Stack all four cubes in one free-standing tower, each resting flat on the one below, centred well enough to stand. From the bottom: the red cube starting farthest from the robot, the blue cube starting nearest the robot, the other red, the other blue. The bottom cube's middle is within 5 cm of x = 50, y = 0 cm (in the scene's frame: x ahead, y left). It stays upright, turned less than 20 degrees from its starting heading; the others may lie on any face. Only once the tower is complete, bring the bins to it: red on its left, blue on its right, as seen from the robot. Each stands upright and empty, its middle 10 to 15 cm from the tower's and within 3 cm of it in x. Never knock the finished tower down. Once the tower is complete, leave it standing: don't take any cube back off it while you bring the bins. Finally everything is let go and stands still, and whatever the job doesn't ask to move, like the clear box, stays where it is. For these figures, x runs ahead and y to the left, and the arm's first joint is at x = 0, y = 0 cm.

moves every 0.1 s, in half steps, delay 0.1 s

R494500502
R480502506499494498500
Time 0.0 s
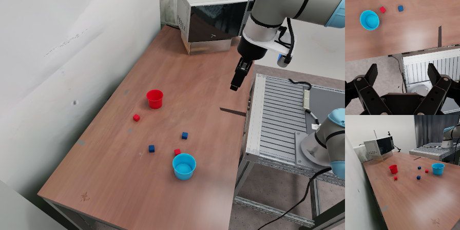C549 R552615387494599515544489589088

R457506515501488497500
R434510524499478496500
R411516533499474496500
R392524541498468494500
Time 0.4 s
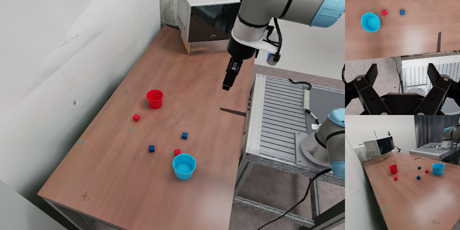C549 R542617391495599514533489594088

R376536550498464494500
R364548556497458492500
R355562564497454492500
R347578570497450492500
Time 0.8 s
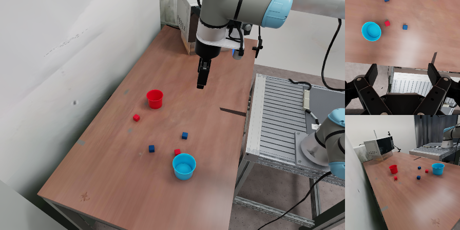C549 R519625400496599511509489599088

R346596576497448492500
R345612579495446493500
R349628581495446493500
R356642581495446493500
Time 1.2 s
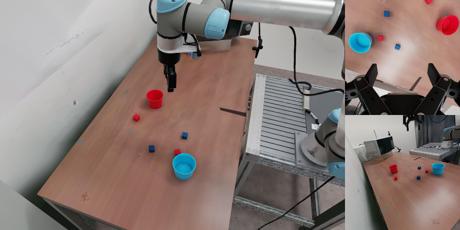C549 R491644414498600508475492596088

R366654581495446493500
R379662579494448495500
R394668576495450496500
R409668568495452496500
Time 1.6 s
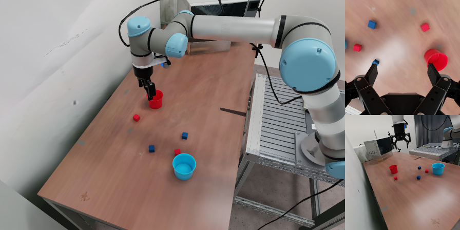C549 R469672428499600504445496583088

R422664564496454498500
R437656556496458498500
R451644549496464498500
R461626539496468498500
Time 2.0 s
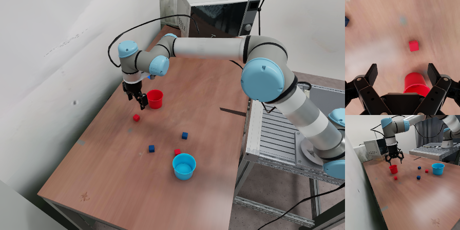C549 R456700438500600502425499566088

R473602531497474499500
R482578523497482499500
R490548514500490500500
R495522506
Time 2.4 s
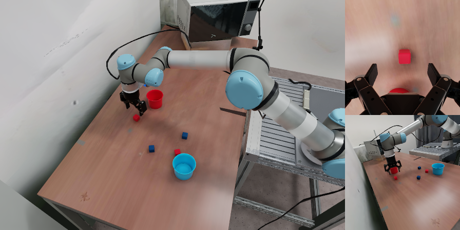C549 R453715443500600500417500555088

R499506503
hold
hold
hold
R501512502499500498466
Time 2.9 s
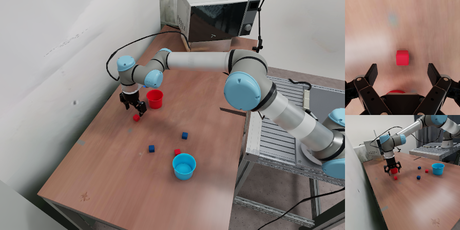C549 R452716443500600500416500555088

R502522503500500500466
R503528505500500500468
R503526505498500501484
R501524504
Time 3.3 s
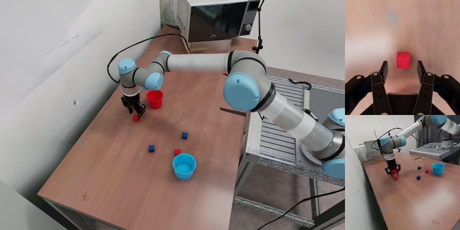C549 R453720444500600500416500555054

R501530502
R501528502
R501524502
R501516502500500500460
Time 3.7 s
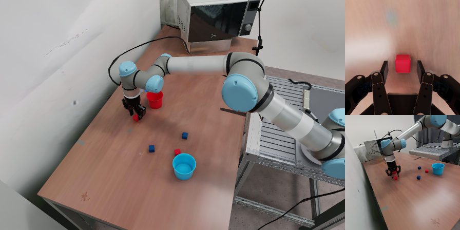C549 R453724444500600500416500555054

R500510500500500500460
R500504500500500500460
R500502500500500500463
R500502500500500500473
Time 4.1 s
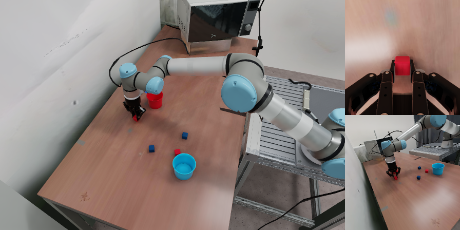C549 R453726444500600500416500555027

R500502500500500500473
R500480500500500500473
R500458500
R528426495
R550404492
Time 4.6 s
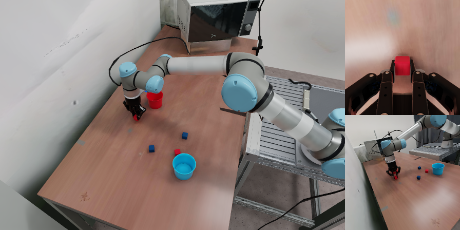C549 R454721444501600499416501555027

R580402486
R583410486
R585422485
R579428487
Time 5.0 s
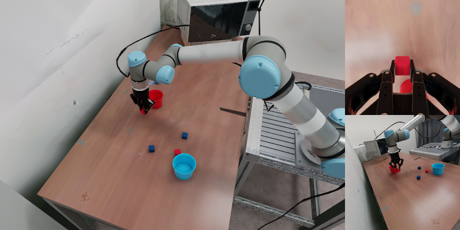C549 R469706441501600499416501555027

R548454491
R519476499
R497492502
R498494501
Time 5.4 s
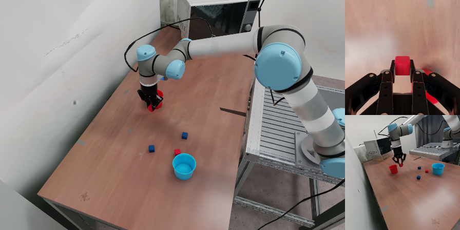C549 R475701439501600499416501555027

R498496501
R498496501
R498496501
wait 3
R506500501
R520508501
R543520502
R569532501
R591540498
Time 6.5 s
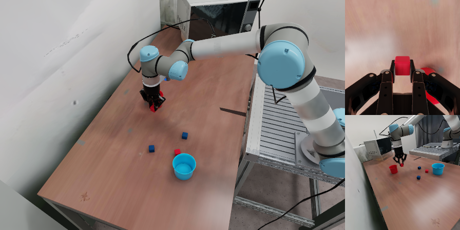C549 R481703440500600500416500555027

R609544492
R623548485
R636548478
R645548470
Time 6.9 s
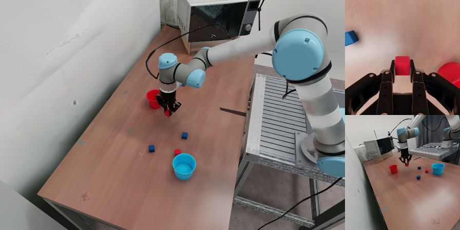C549 R502712437500600500416500555027

R646544464
R640540459
R630534459
R612528461
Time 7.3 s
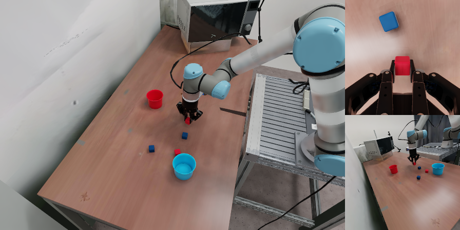C549 R528719431500600500416500555027

R588520468
R553512478
R525506490
R506502498
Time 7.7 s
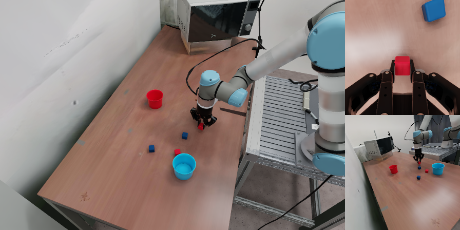C549 R539722426500600500416500555027

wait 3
R502508499
R502514499
R502518499
R503516498
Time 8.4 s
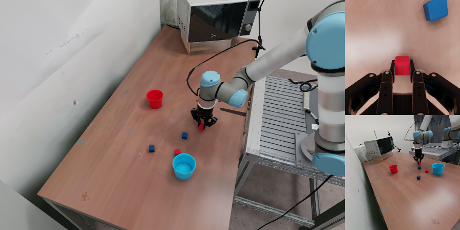C549 R539723427500600500416500555027

R502512499
R502510499
R502508499500500500515
R502504499500500500515
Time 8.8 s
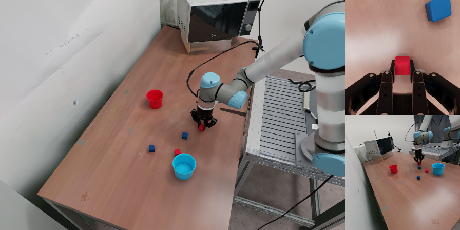C549 R539724427500600500416500555027

R502504499500500500515
R502502499500500500508
R502486499
R502468499
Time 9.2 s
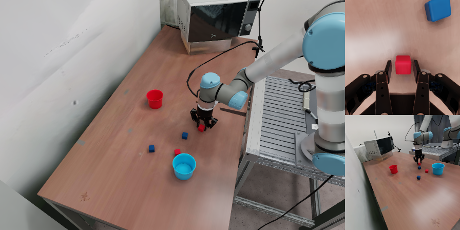C549 R539724426500600500416500555042

R491438494500484500512
R480422492500468500512
R464424484500466500511
R455436478500476500500
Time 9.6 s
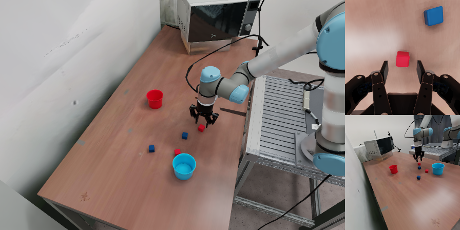C549 R537713425500600499409500542054

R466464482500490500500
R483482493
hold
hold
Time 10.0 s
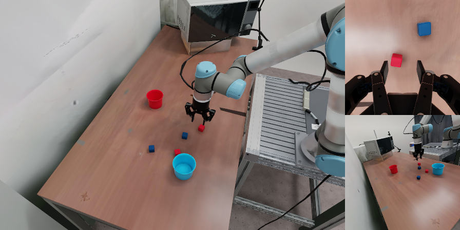C549 R533708423500600499408501538054

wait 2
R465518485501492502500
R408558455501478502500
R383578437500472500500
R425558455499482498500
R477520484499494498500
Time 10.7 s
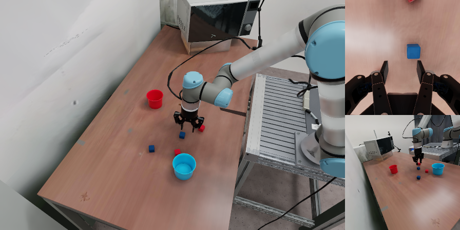C549 R517718415500600500404500526054

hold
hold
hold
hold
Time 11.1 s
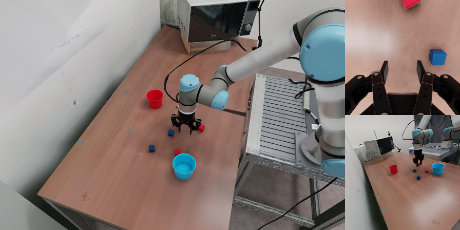C549 R517718415500600500403500526054

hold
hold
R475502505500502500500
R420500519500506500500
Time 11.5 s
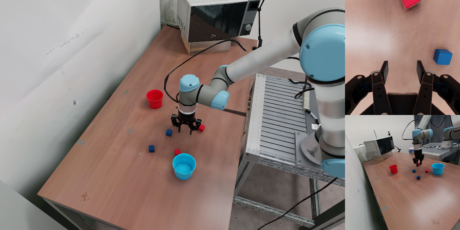C549 R517718415500600500404500526054

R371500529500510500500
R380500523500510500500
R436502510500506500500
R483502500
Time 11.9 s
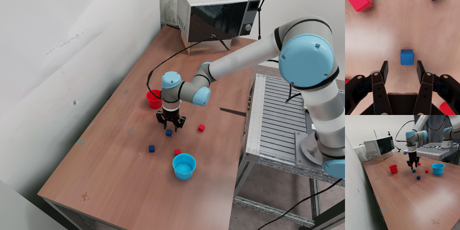C549 R497718420500600500405500532054

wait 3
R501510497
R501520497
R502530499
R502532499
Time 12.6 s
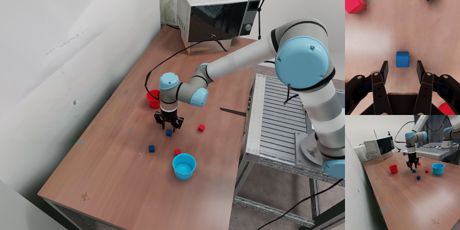C549 R497721420500600500405500532054

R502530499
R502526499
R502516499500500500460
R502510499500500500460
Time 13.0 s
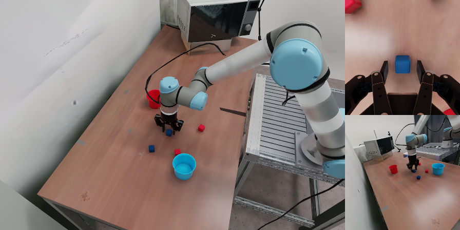C549 R497725420500600500405500532052

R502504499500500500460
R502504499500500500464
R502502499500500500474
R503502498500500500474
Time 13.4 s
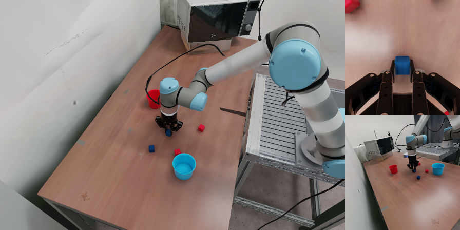C549 R497726420499600500405499532026

R503478498501500497474
R504456499
R531422506500516500490
R555404513501532502490
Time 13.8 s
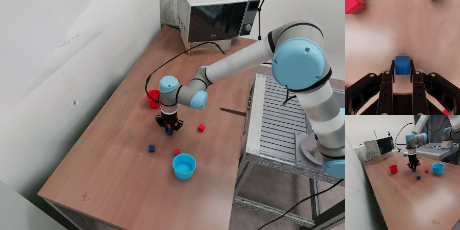C549 R499720419501600500406501533026

R579408516501530502490
R580424517500516500490
R552458512
R523478506
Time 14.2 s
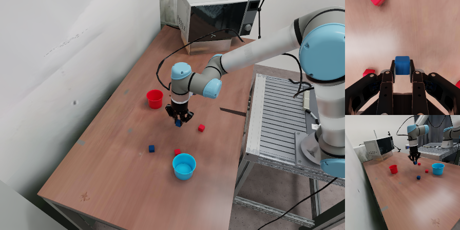C549 R512706422500600500411501546026

hold
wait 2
R515504507
R553520517500506500490
R603538528501512502490
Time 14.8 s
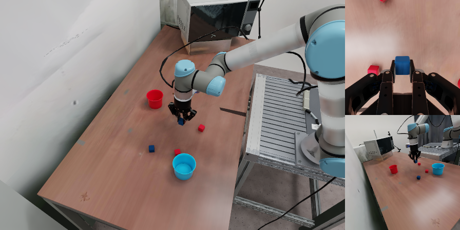C549 R515707423500600500411501546026

R634548528501516502490
R632544522501514502490
R596530511500510500490
R546514507
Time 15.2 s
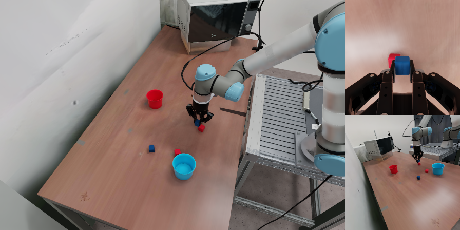C549 R538715427500600500416500554026

R511502502
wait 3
R501506502
R501514502
R501516502
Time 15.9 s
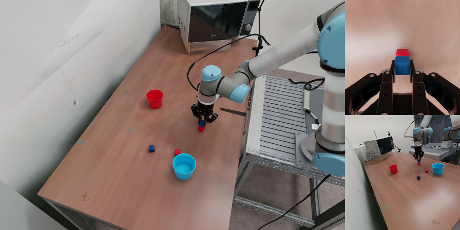C549 R539716427500600500416500555026

R501516502
R501510502
R500508500
R502506499500500500516
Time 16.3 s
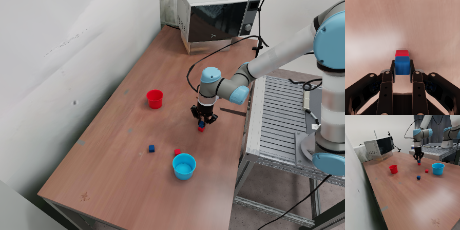C549 R539718427500600500416500555026

R502504499499500498516
R502504499499500498516
R500502500499500498509
R498486501
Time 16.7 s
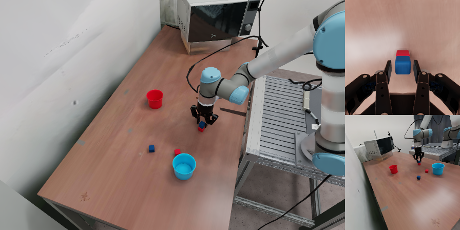C549 R539718427500600500416500555042

R498466501
R493436493500484500512
R486420488501468502512
R475422471501456502511
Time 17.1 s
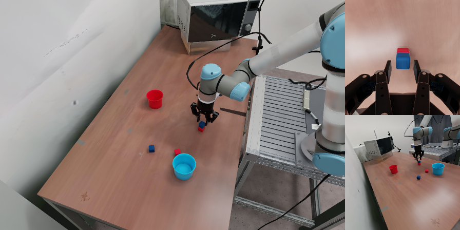C549 R538710426500600500412500547054

R468436464500456500500
R475466471500472500500
R488484489500486500500
hold
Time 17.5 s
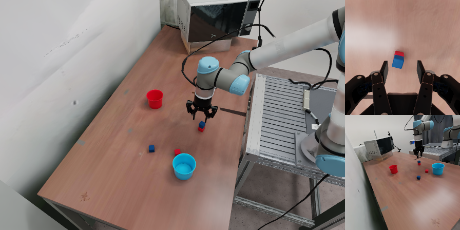C549 R534702421500600500404500530054

hold
hold
hold
R461514469500484500500
R384556389500446500500
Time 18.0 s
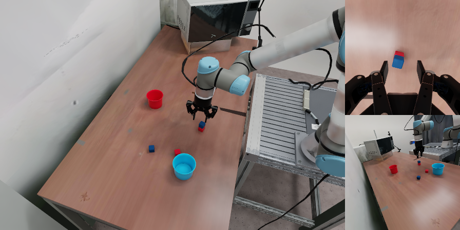C549 R533702421500600500404500528054

R323604302500412500500
R373586342500432500500
R421566379500454500500
R475526454500484500500
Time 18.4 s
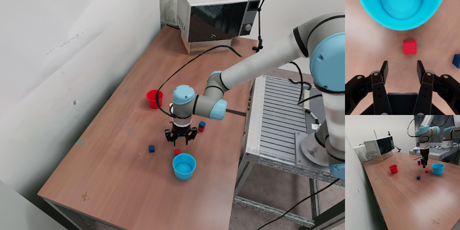C549 R510716395500600500401500488054

R478522462500488500500
R502504499
hold
hold
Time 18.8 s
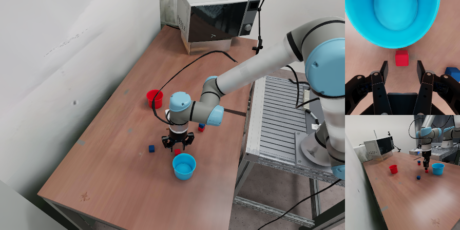C549 R507718390499600500401499483054

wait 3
R503512501
R503522501
R500530500
R500532500
R500528500
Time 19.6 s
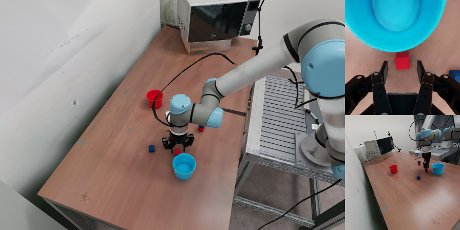C549 R508722390500600500401500483054

R500524500
R500514500500500500460
R500510500500500500460
R500504500500500500460
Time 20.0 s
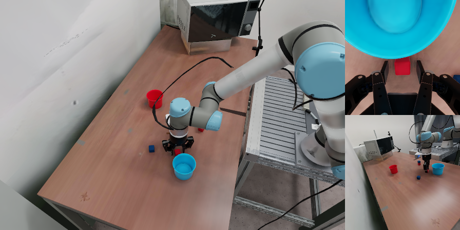C549 R508726390500600500401500483036

R500502500500500500463
R500500500500500500474
R500500500500500500474
R500478500500500500474
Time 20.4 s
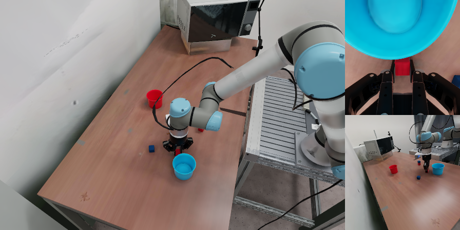C549 R508726390500600500401500483026

R500458500
R518426522500516500490
R531410544500532500490
R550408565500544500490
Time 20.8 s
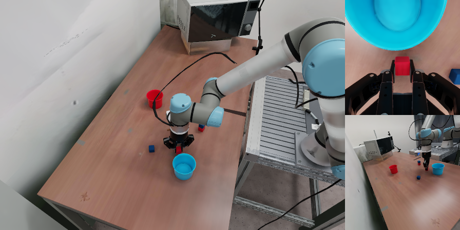C549 R511716393500600500400500492026

R555416569500544500490
R557428568501544502490
R553434563501544502490
R532460539501528502490
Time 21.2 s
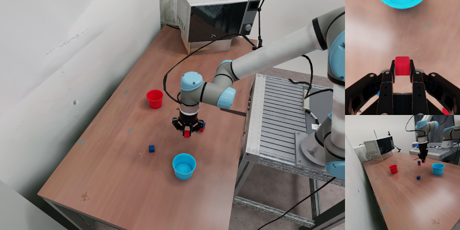C549 R520703405500600500402500519026

R514482517500512500490
hold
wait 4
R530516547500520500490
R596548624500556500490
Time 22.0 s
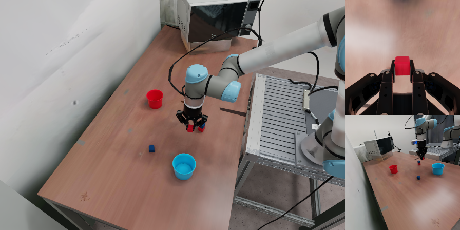C549 R523701408500600500403500526026

R629562651500574500490
R589538596500550500490
R528510527501516502490
hold
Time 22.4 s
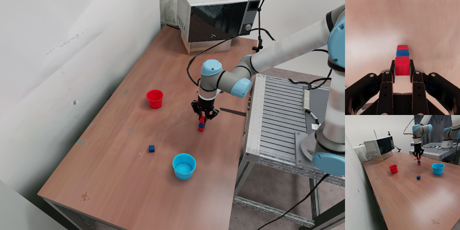C549 R539709427500600499417501555026

hold
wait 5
R500506500
R498514501
R500516500
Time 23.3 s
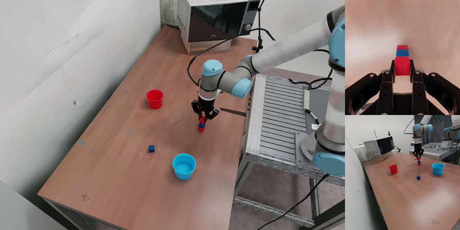C549 R539709427499600500416499555026

R500516500
R502512499
R500510500
R502506499499500498516
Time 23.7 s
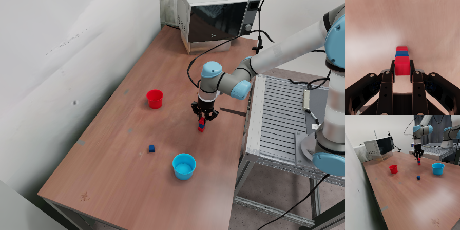C549 R539711427499600500416499555026

R500504500499500498516
R500504500499500498516
R498502501500500500509
R500484500
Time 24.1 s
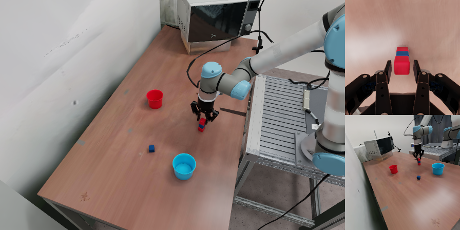C549 R539712427500600500416500555042

R500466500
R491438497500484500512
R481422494500468500512
R465424485500456500511
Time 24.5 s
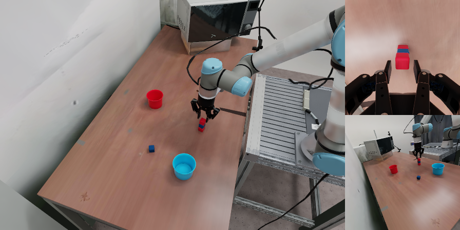C549 R538703426500600500412501547054

R456436479501456502500
R467466484501472502500
R484484494500486500500
hold
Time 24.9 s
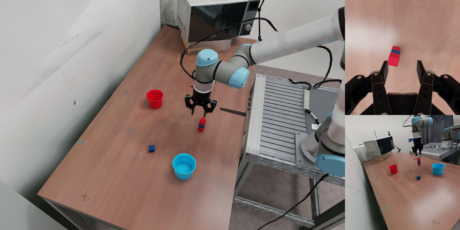C549 R532696423500600500404500530054

hold
hold
hold
R483504497500498500500
R439512489500490500500
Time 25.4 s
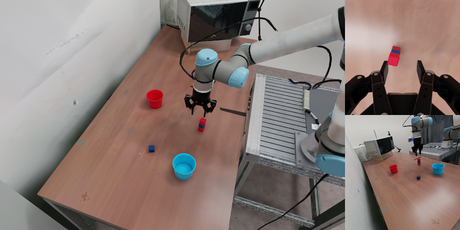C549 R532695424500600500404500529054

R377528471500478500500
R327548447500468500500
R302570418500462500500
R302586397500460500500
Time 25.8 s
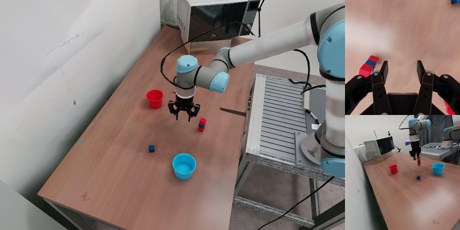C549 R505703416500600500401500513054

R322594385500462500500
R361586392500470500500
R414562421500480500500
R464530462500490500500
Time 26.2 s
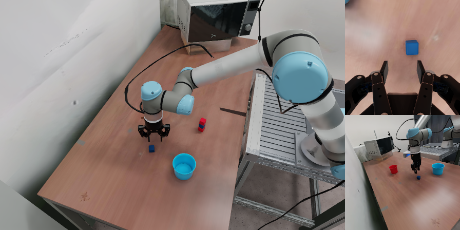C549 R478717397500600500400500493054

R492508489
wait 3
R500510500
R500520500
R500530500
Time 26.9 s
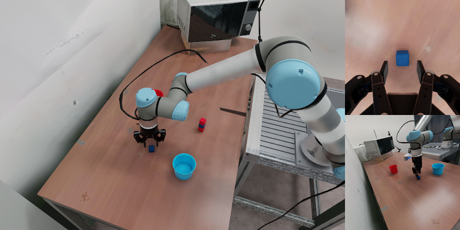C549 R476719396499600500400499491054

R502534499
R502530499
R502528499
R502518499499500498460
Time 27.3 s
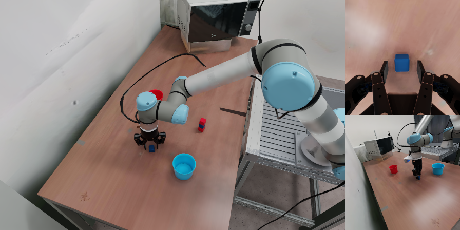C549 R476724396499600500400499491054

R502512499501500497460
R502506499499500498460
R500502500500500500463
R500502500500500500474
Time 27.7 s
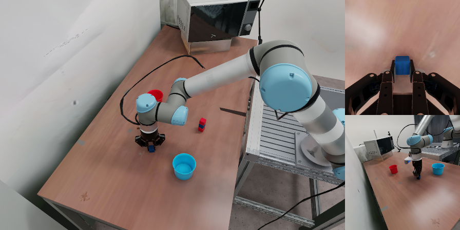C549 R476726396500600500400500491026

R503502501500500500474
R504480502500500500474
R503460501
R527430515500518500490
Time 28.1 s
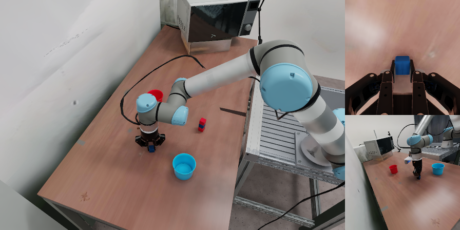C549 R477723396501600500400501491026

R548416527500534500490
R575412541500546500490
R577418541500544500490
R584422544501542502490
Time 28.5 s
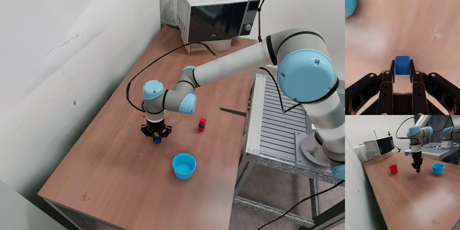C549 R488709401501600500401501514026

R584422544501540502490
R587426544501524502490
R585428545500510500490
R580434542
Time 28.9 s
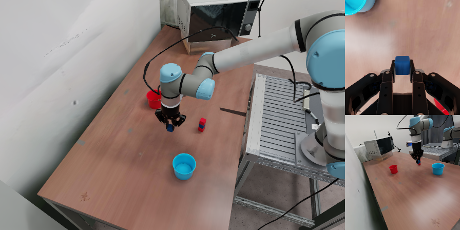C549 R503696409500600500405500531026

R573438539
R545462522
R520482511
hold
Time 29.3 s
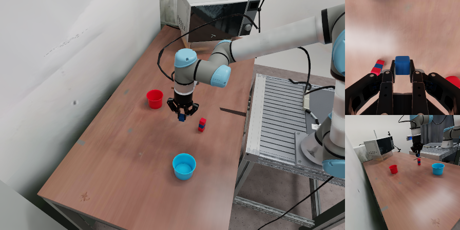C549 R512689413500600500405500531026

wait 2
R515508511500504500490
R552528537500516500490
R599552562500530500490
R632566571501540502490
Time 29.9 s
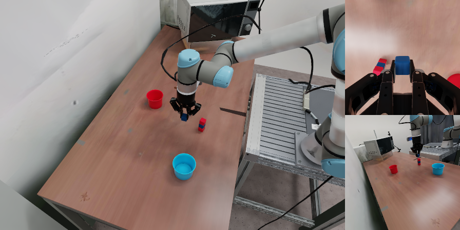C549 R521693419501600500408501538026

R633562561501538502490
R598544539500528500490
R547520518500512500490
R511504505
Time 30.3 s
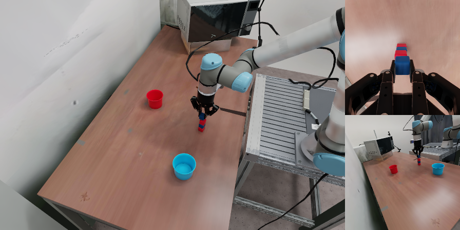C549 R539702427501600500416501555026

hold
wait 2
R500506500
R500512500
R500516500
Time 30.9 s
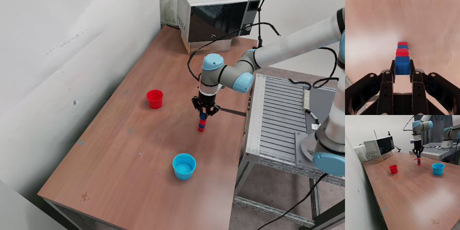C549 R539703427500600500416500555026

R500516500
R500512500
R500508500
R502506499500500500516
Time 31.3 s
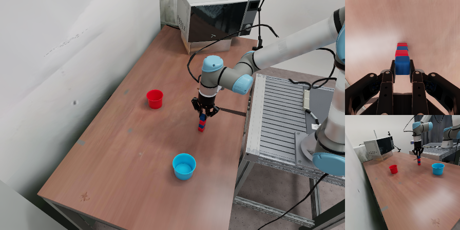C549 R539704427500600500416500555026

R502504499500500500516
R502504499499500498516
R500502500499500498509
R498484501
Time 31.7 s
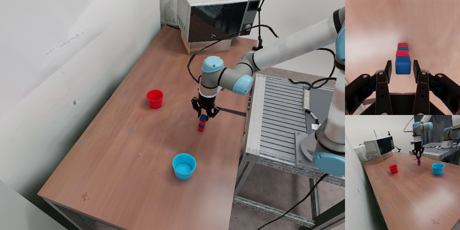C549 R539705427501600500416501555042

R498466501
R490436507508502511494
R480420514513502522494
R468422524511502519495
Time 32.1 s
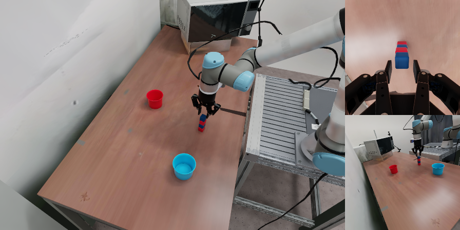C549 R538696428495600504417493555036

R462438529505500507500
R472466522
R487486509
hold
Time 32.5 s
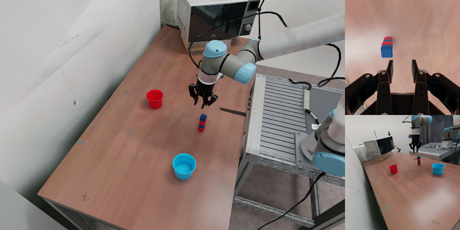C549 R533688432492599506417490555036

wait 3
R489502508
R457506532499500503500
R415514564501500504500
R377524593503500505500
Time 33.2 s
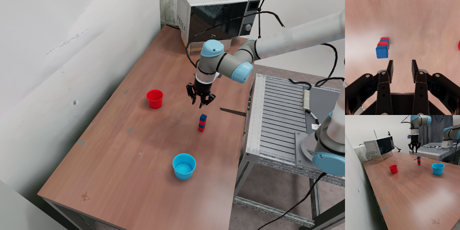C549 R526689436491599506417489555036

R355540610503500505500
R348556618503500505500
R357568609503500505500
R375570597
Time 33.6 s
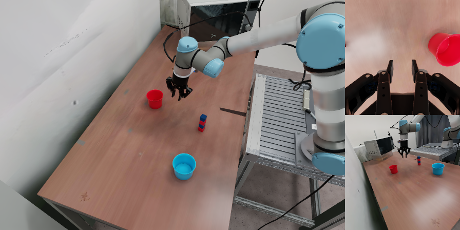C549 R500698456487599508417485554036

R404564576502500503500
R439544549
R474522523
R493504507
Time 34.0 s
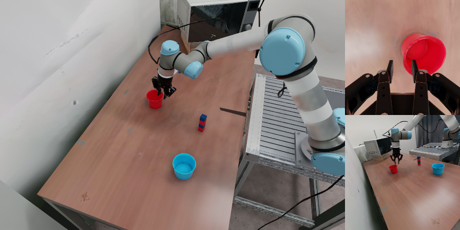C549 R486706467486599509418483554036

hold
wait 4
R498510501
R498518501
R497526502
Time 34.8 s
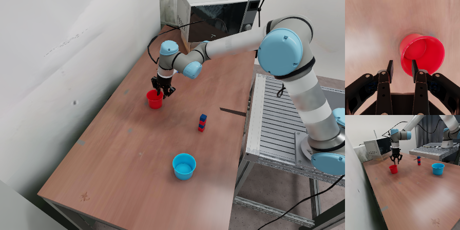C549 R486708467486599509418483554036

R495528503
R495530503
R495528503
R497518502
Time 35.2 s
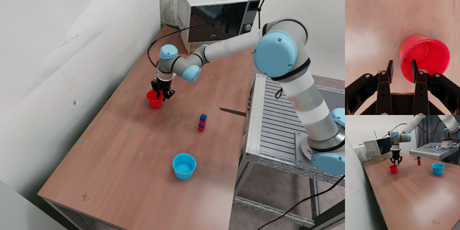C549 R486713467486599509418483554036

R497514502
R498508501501500502464
R498506501501500502464
R500504500500500500466
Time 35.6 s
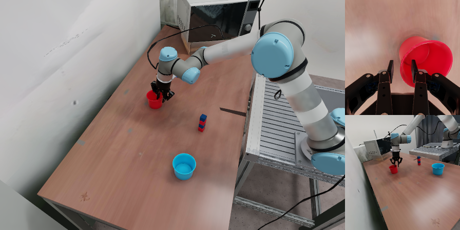C549 R485715468485598510418483554019

R500502500500500500481
R500502500500500500492
R500502500500500500492
R505480497500500500492
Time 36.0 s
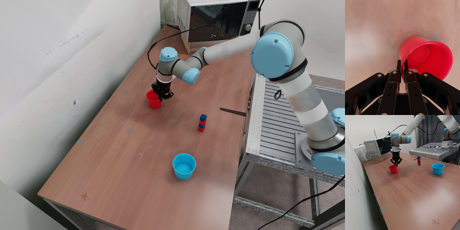C549 R485715468485598510418482554008

R508458494
R524428471500516500492
R535412452500532500493
R547410428500530500493
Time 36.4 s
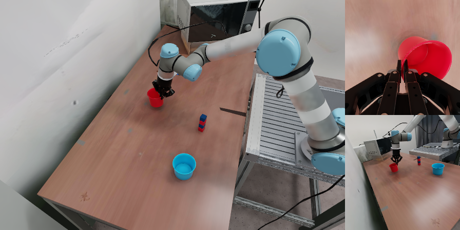C549 R489706463487599510423484561007

R548414422501516502493
R547426424
R546432429
R526458457
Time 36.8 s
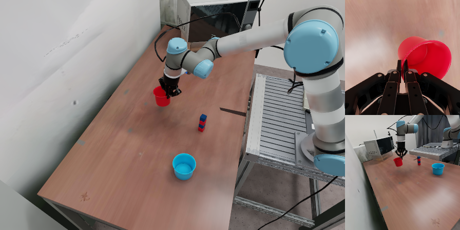C549 R498693450488599511427483567007

R511478480
R497494499
R497496499
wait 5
R504504485
R518520446500502500493
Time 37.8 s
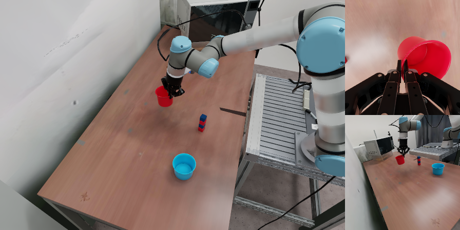C549 R499690448487598512427483566007

R541542391500506500493
R567560344499508498493
R592568317499510498493
R613570309499510498493
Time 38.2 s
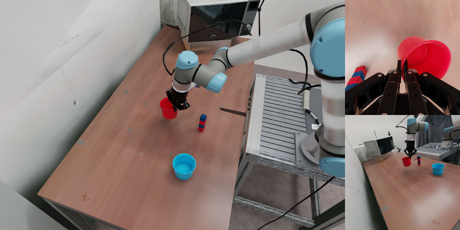C549 R509699424488599512430483570007

R629566318500510500493
R629556342500508500493
R612542378501506502493
R578528424
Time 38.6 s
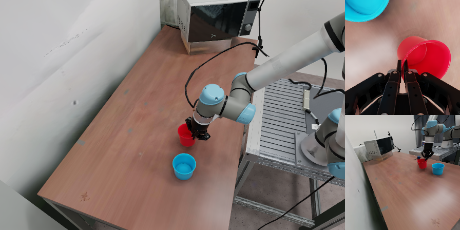C549 R531709394488599512434483573007

R538514467
R511504492
hold
hold
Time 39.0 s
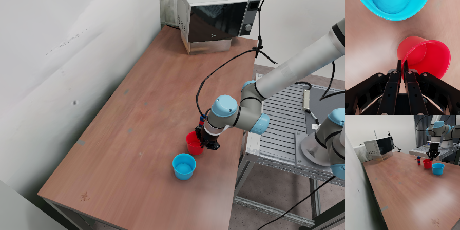C549 R536711390488598513435482573007

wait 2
R502510499
R502516499
R500520500
R503516501
R503512501
R503510501
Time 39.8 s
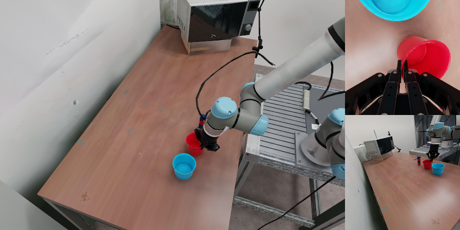C549 R535713390488598513435482573007

R502508499499500498529
R503506501501500497529
R503504501501500497529
R500502500500500500517
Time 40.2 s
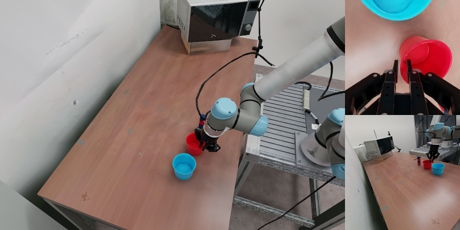C549 R536714390488598513434482573030

R502484496500500500505
R504466495
R504434485500486500500
R500416476500468500500
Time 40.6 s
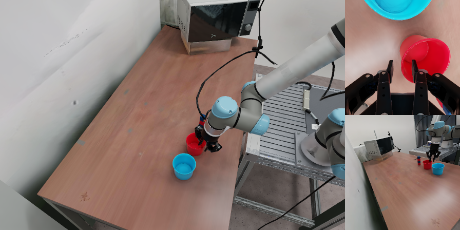C549 R536709389489599513434483573036

R490416458500470500500
R485432450500482500500
R487462463
R494482485
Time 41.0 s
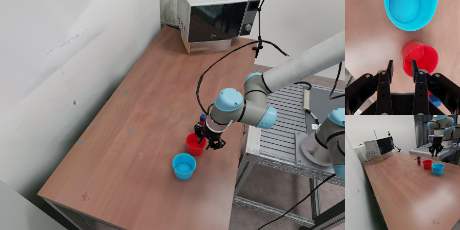C549 R535698382487599511424483563036

hold
hold
R475516461500494500500
R437554385500484500500
R425576347500478500500
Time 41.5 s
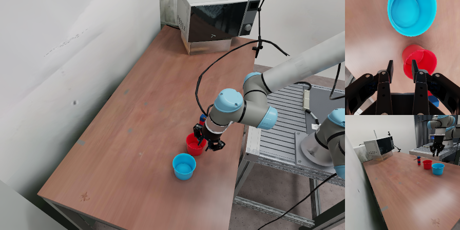C549 R530699374486599510422483560036

R454554395502486499500
R488520465
hold
hold
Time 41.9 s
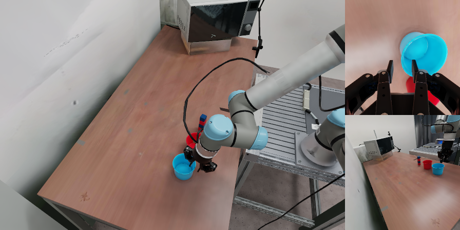C549 R524706361486599510418483555036

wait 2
R498510501
R497516502
R497526502
R498528504
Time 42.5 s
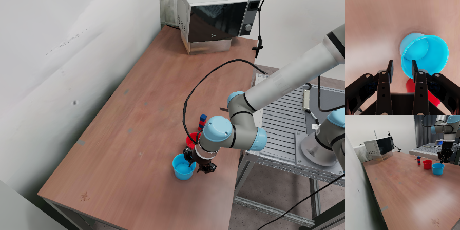C549 R524708361486599510418483555036

R498530504
R499528506
R499524503
R501518504
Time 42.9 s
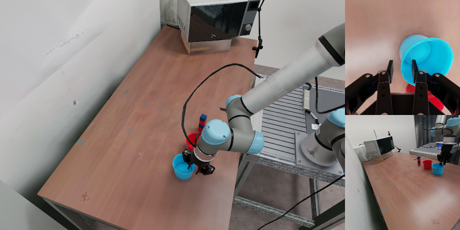C549 R523713362486598510418483555036

R501512502500500500464
R501508502500500500464
R501504502500500500466
R501504502500500500481
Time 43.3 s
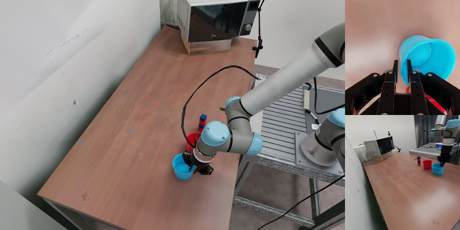C549 R523714362485598510418482555008

R503502501500500500492
R503502501500500500492
R507480500499500498492
R509456496
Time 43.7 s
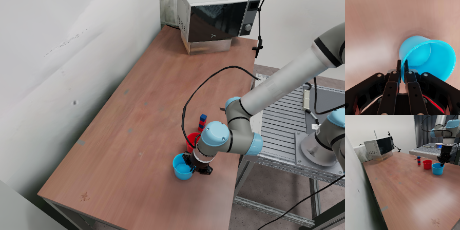C549 R523714362486598510418483554008

R513414494
R512388489
R477382506499516503492
R443396523501532502492
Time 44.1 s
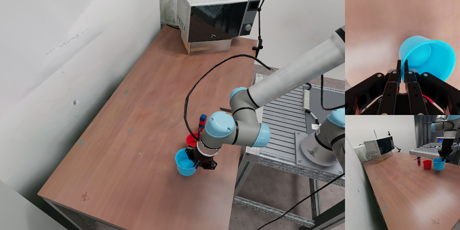C549 R525698361487599510419483556008

R417410548501544502492
R420418556500544500492
R427424570500532500492
R429426576500520500492
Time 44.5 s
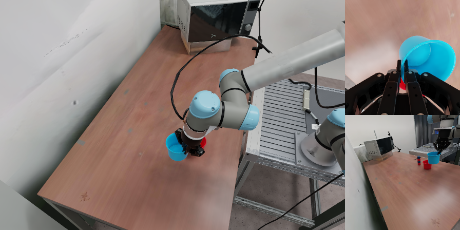C549 R511682370489599513436483575008

R448426590500508500492
R460426596
R486428602
R499424603
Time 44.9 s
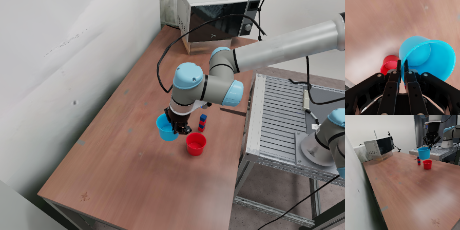C549 R503670387490599513439484577008

R524424601
R534424598
R546430587
R549438578
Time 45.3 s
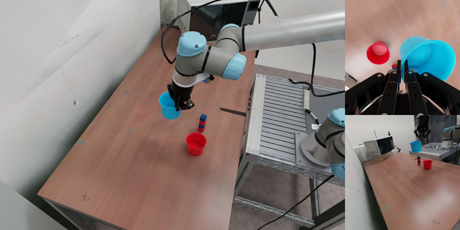C549 R509657404490599513439483577008

R532462546
R514482520
hold
hold
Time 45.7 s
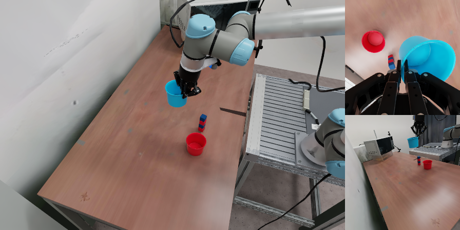C549 R513653410490599513439483577008

R505512511
R520548542501504502492
R546598587501510502492
R576640623500516500492
R606664635500518500492
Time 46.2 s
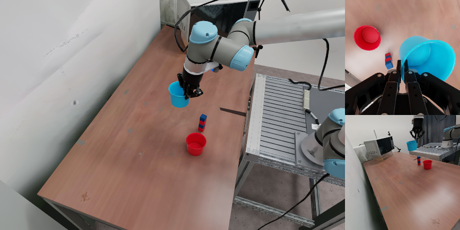C549 R519667423490598514443482580008

R632672627499518498492
R648660604500518500492
R644636578500518500492
R623604551500514500492
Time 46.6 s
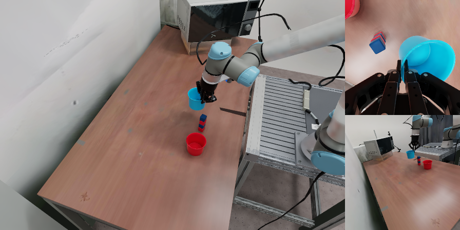C549 R544696442492598515452483586008

R583564528500510500492
R537528511
R508508502
hold
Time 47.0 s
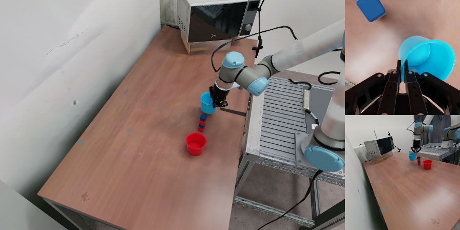C549 R554704446492598516456483588008

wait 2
R499512503
R498524504
R498528504
R499528506
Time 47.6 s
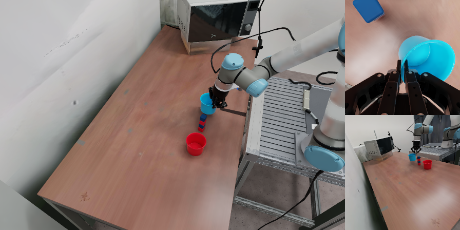C549 R554707446492598516456482588008

R499528506
R501528504
R501524502
R501520502
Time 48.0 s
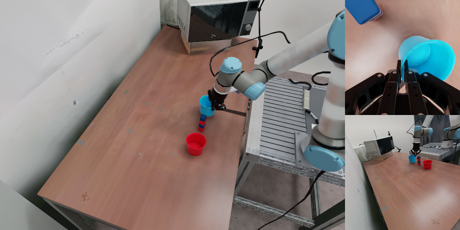C549 R554711447492598516456482588008

R500518500
R500514500
R502510499
R502506499
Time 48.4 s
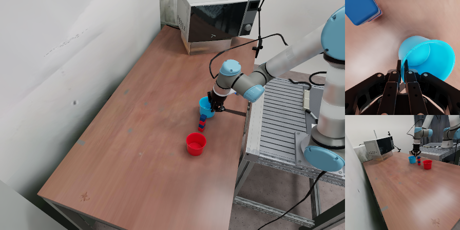C549 R554714447492598516456482588008

R502504499500500500528
R500502500500500500528
R500502500500500500528
R500502500500500500517
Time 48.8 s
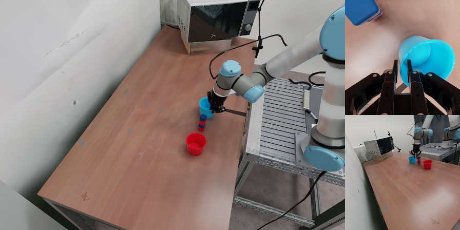C549 R554714447492598516456482588031

R503480498
R505458494
R506422488
R505404487
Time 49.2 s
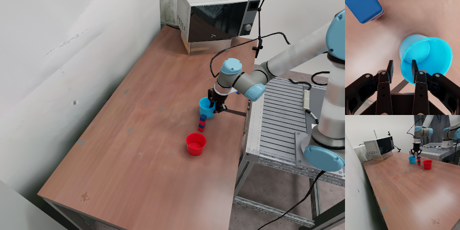C549 R555709446493599515456483588036

R504388485500500500540
R507388485500500500540
R507392485500500500540
R507396485501500502537
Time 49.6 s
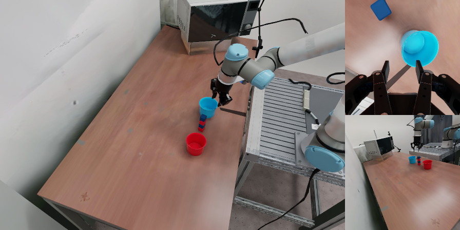C549 R556689443493599515456483588062

R505420489501500502525
R503440493501500502513
R501472497
R499484498
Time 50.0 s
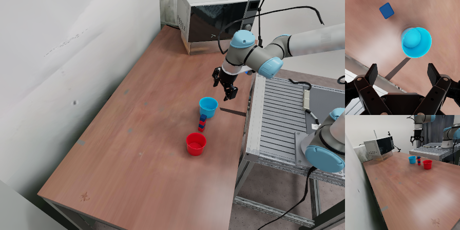C549 R557678441492599515456483588087

R497496499
hold
hold
hold
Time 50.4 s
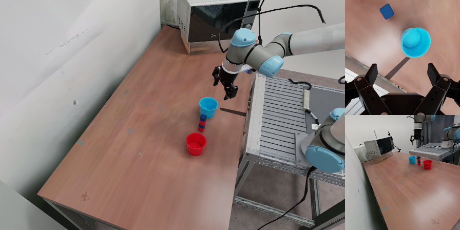C549 R557678441492599515456483588087

hold
hold
hold
hold
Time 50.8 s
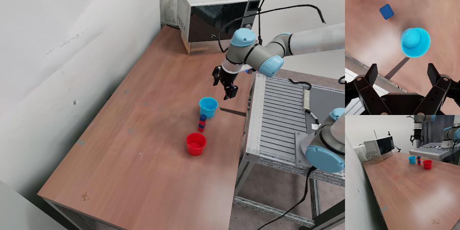C549 R557677441492599515456483588087

hold
hold
hold
hold
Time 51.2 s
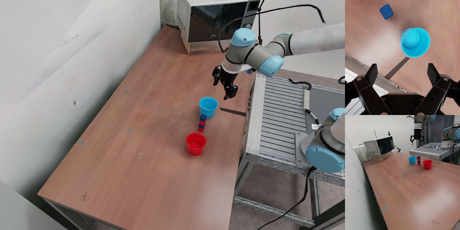C549 R557677441492598515456483588087

done
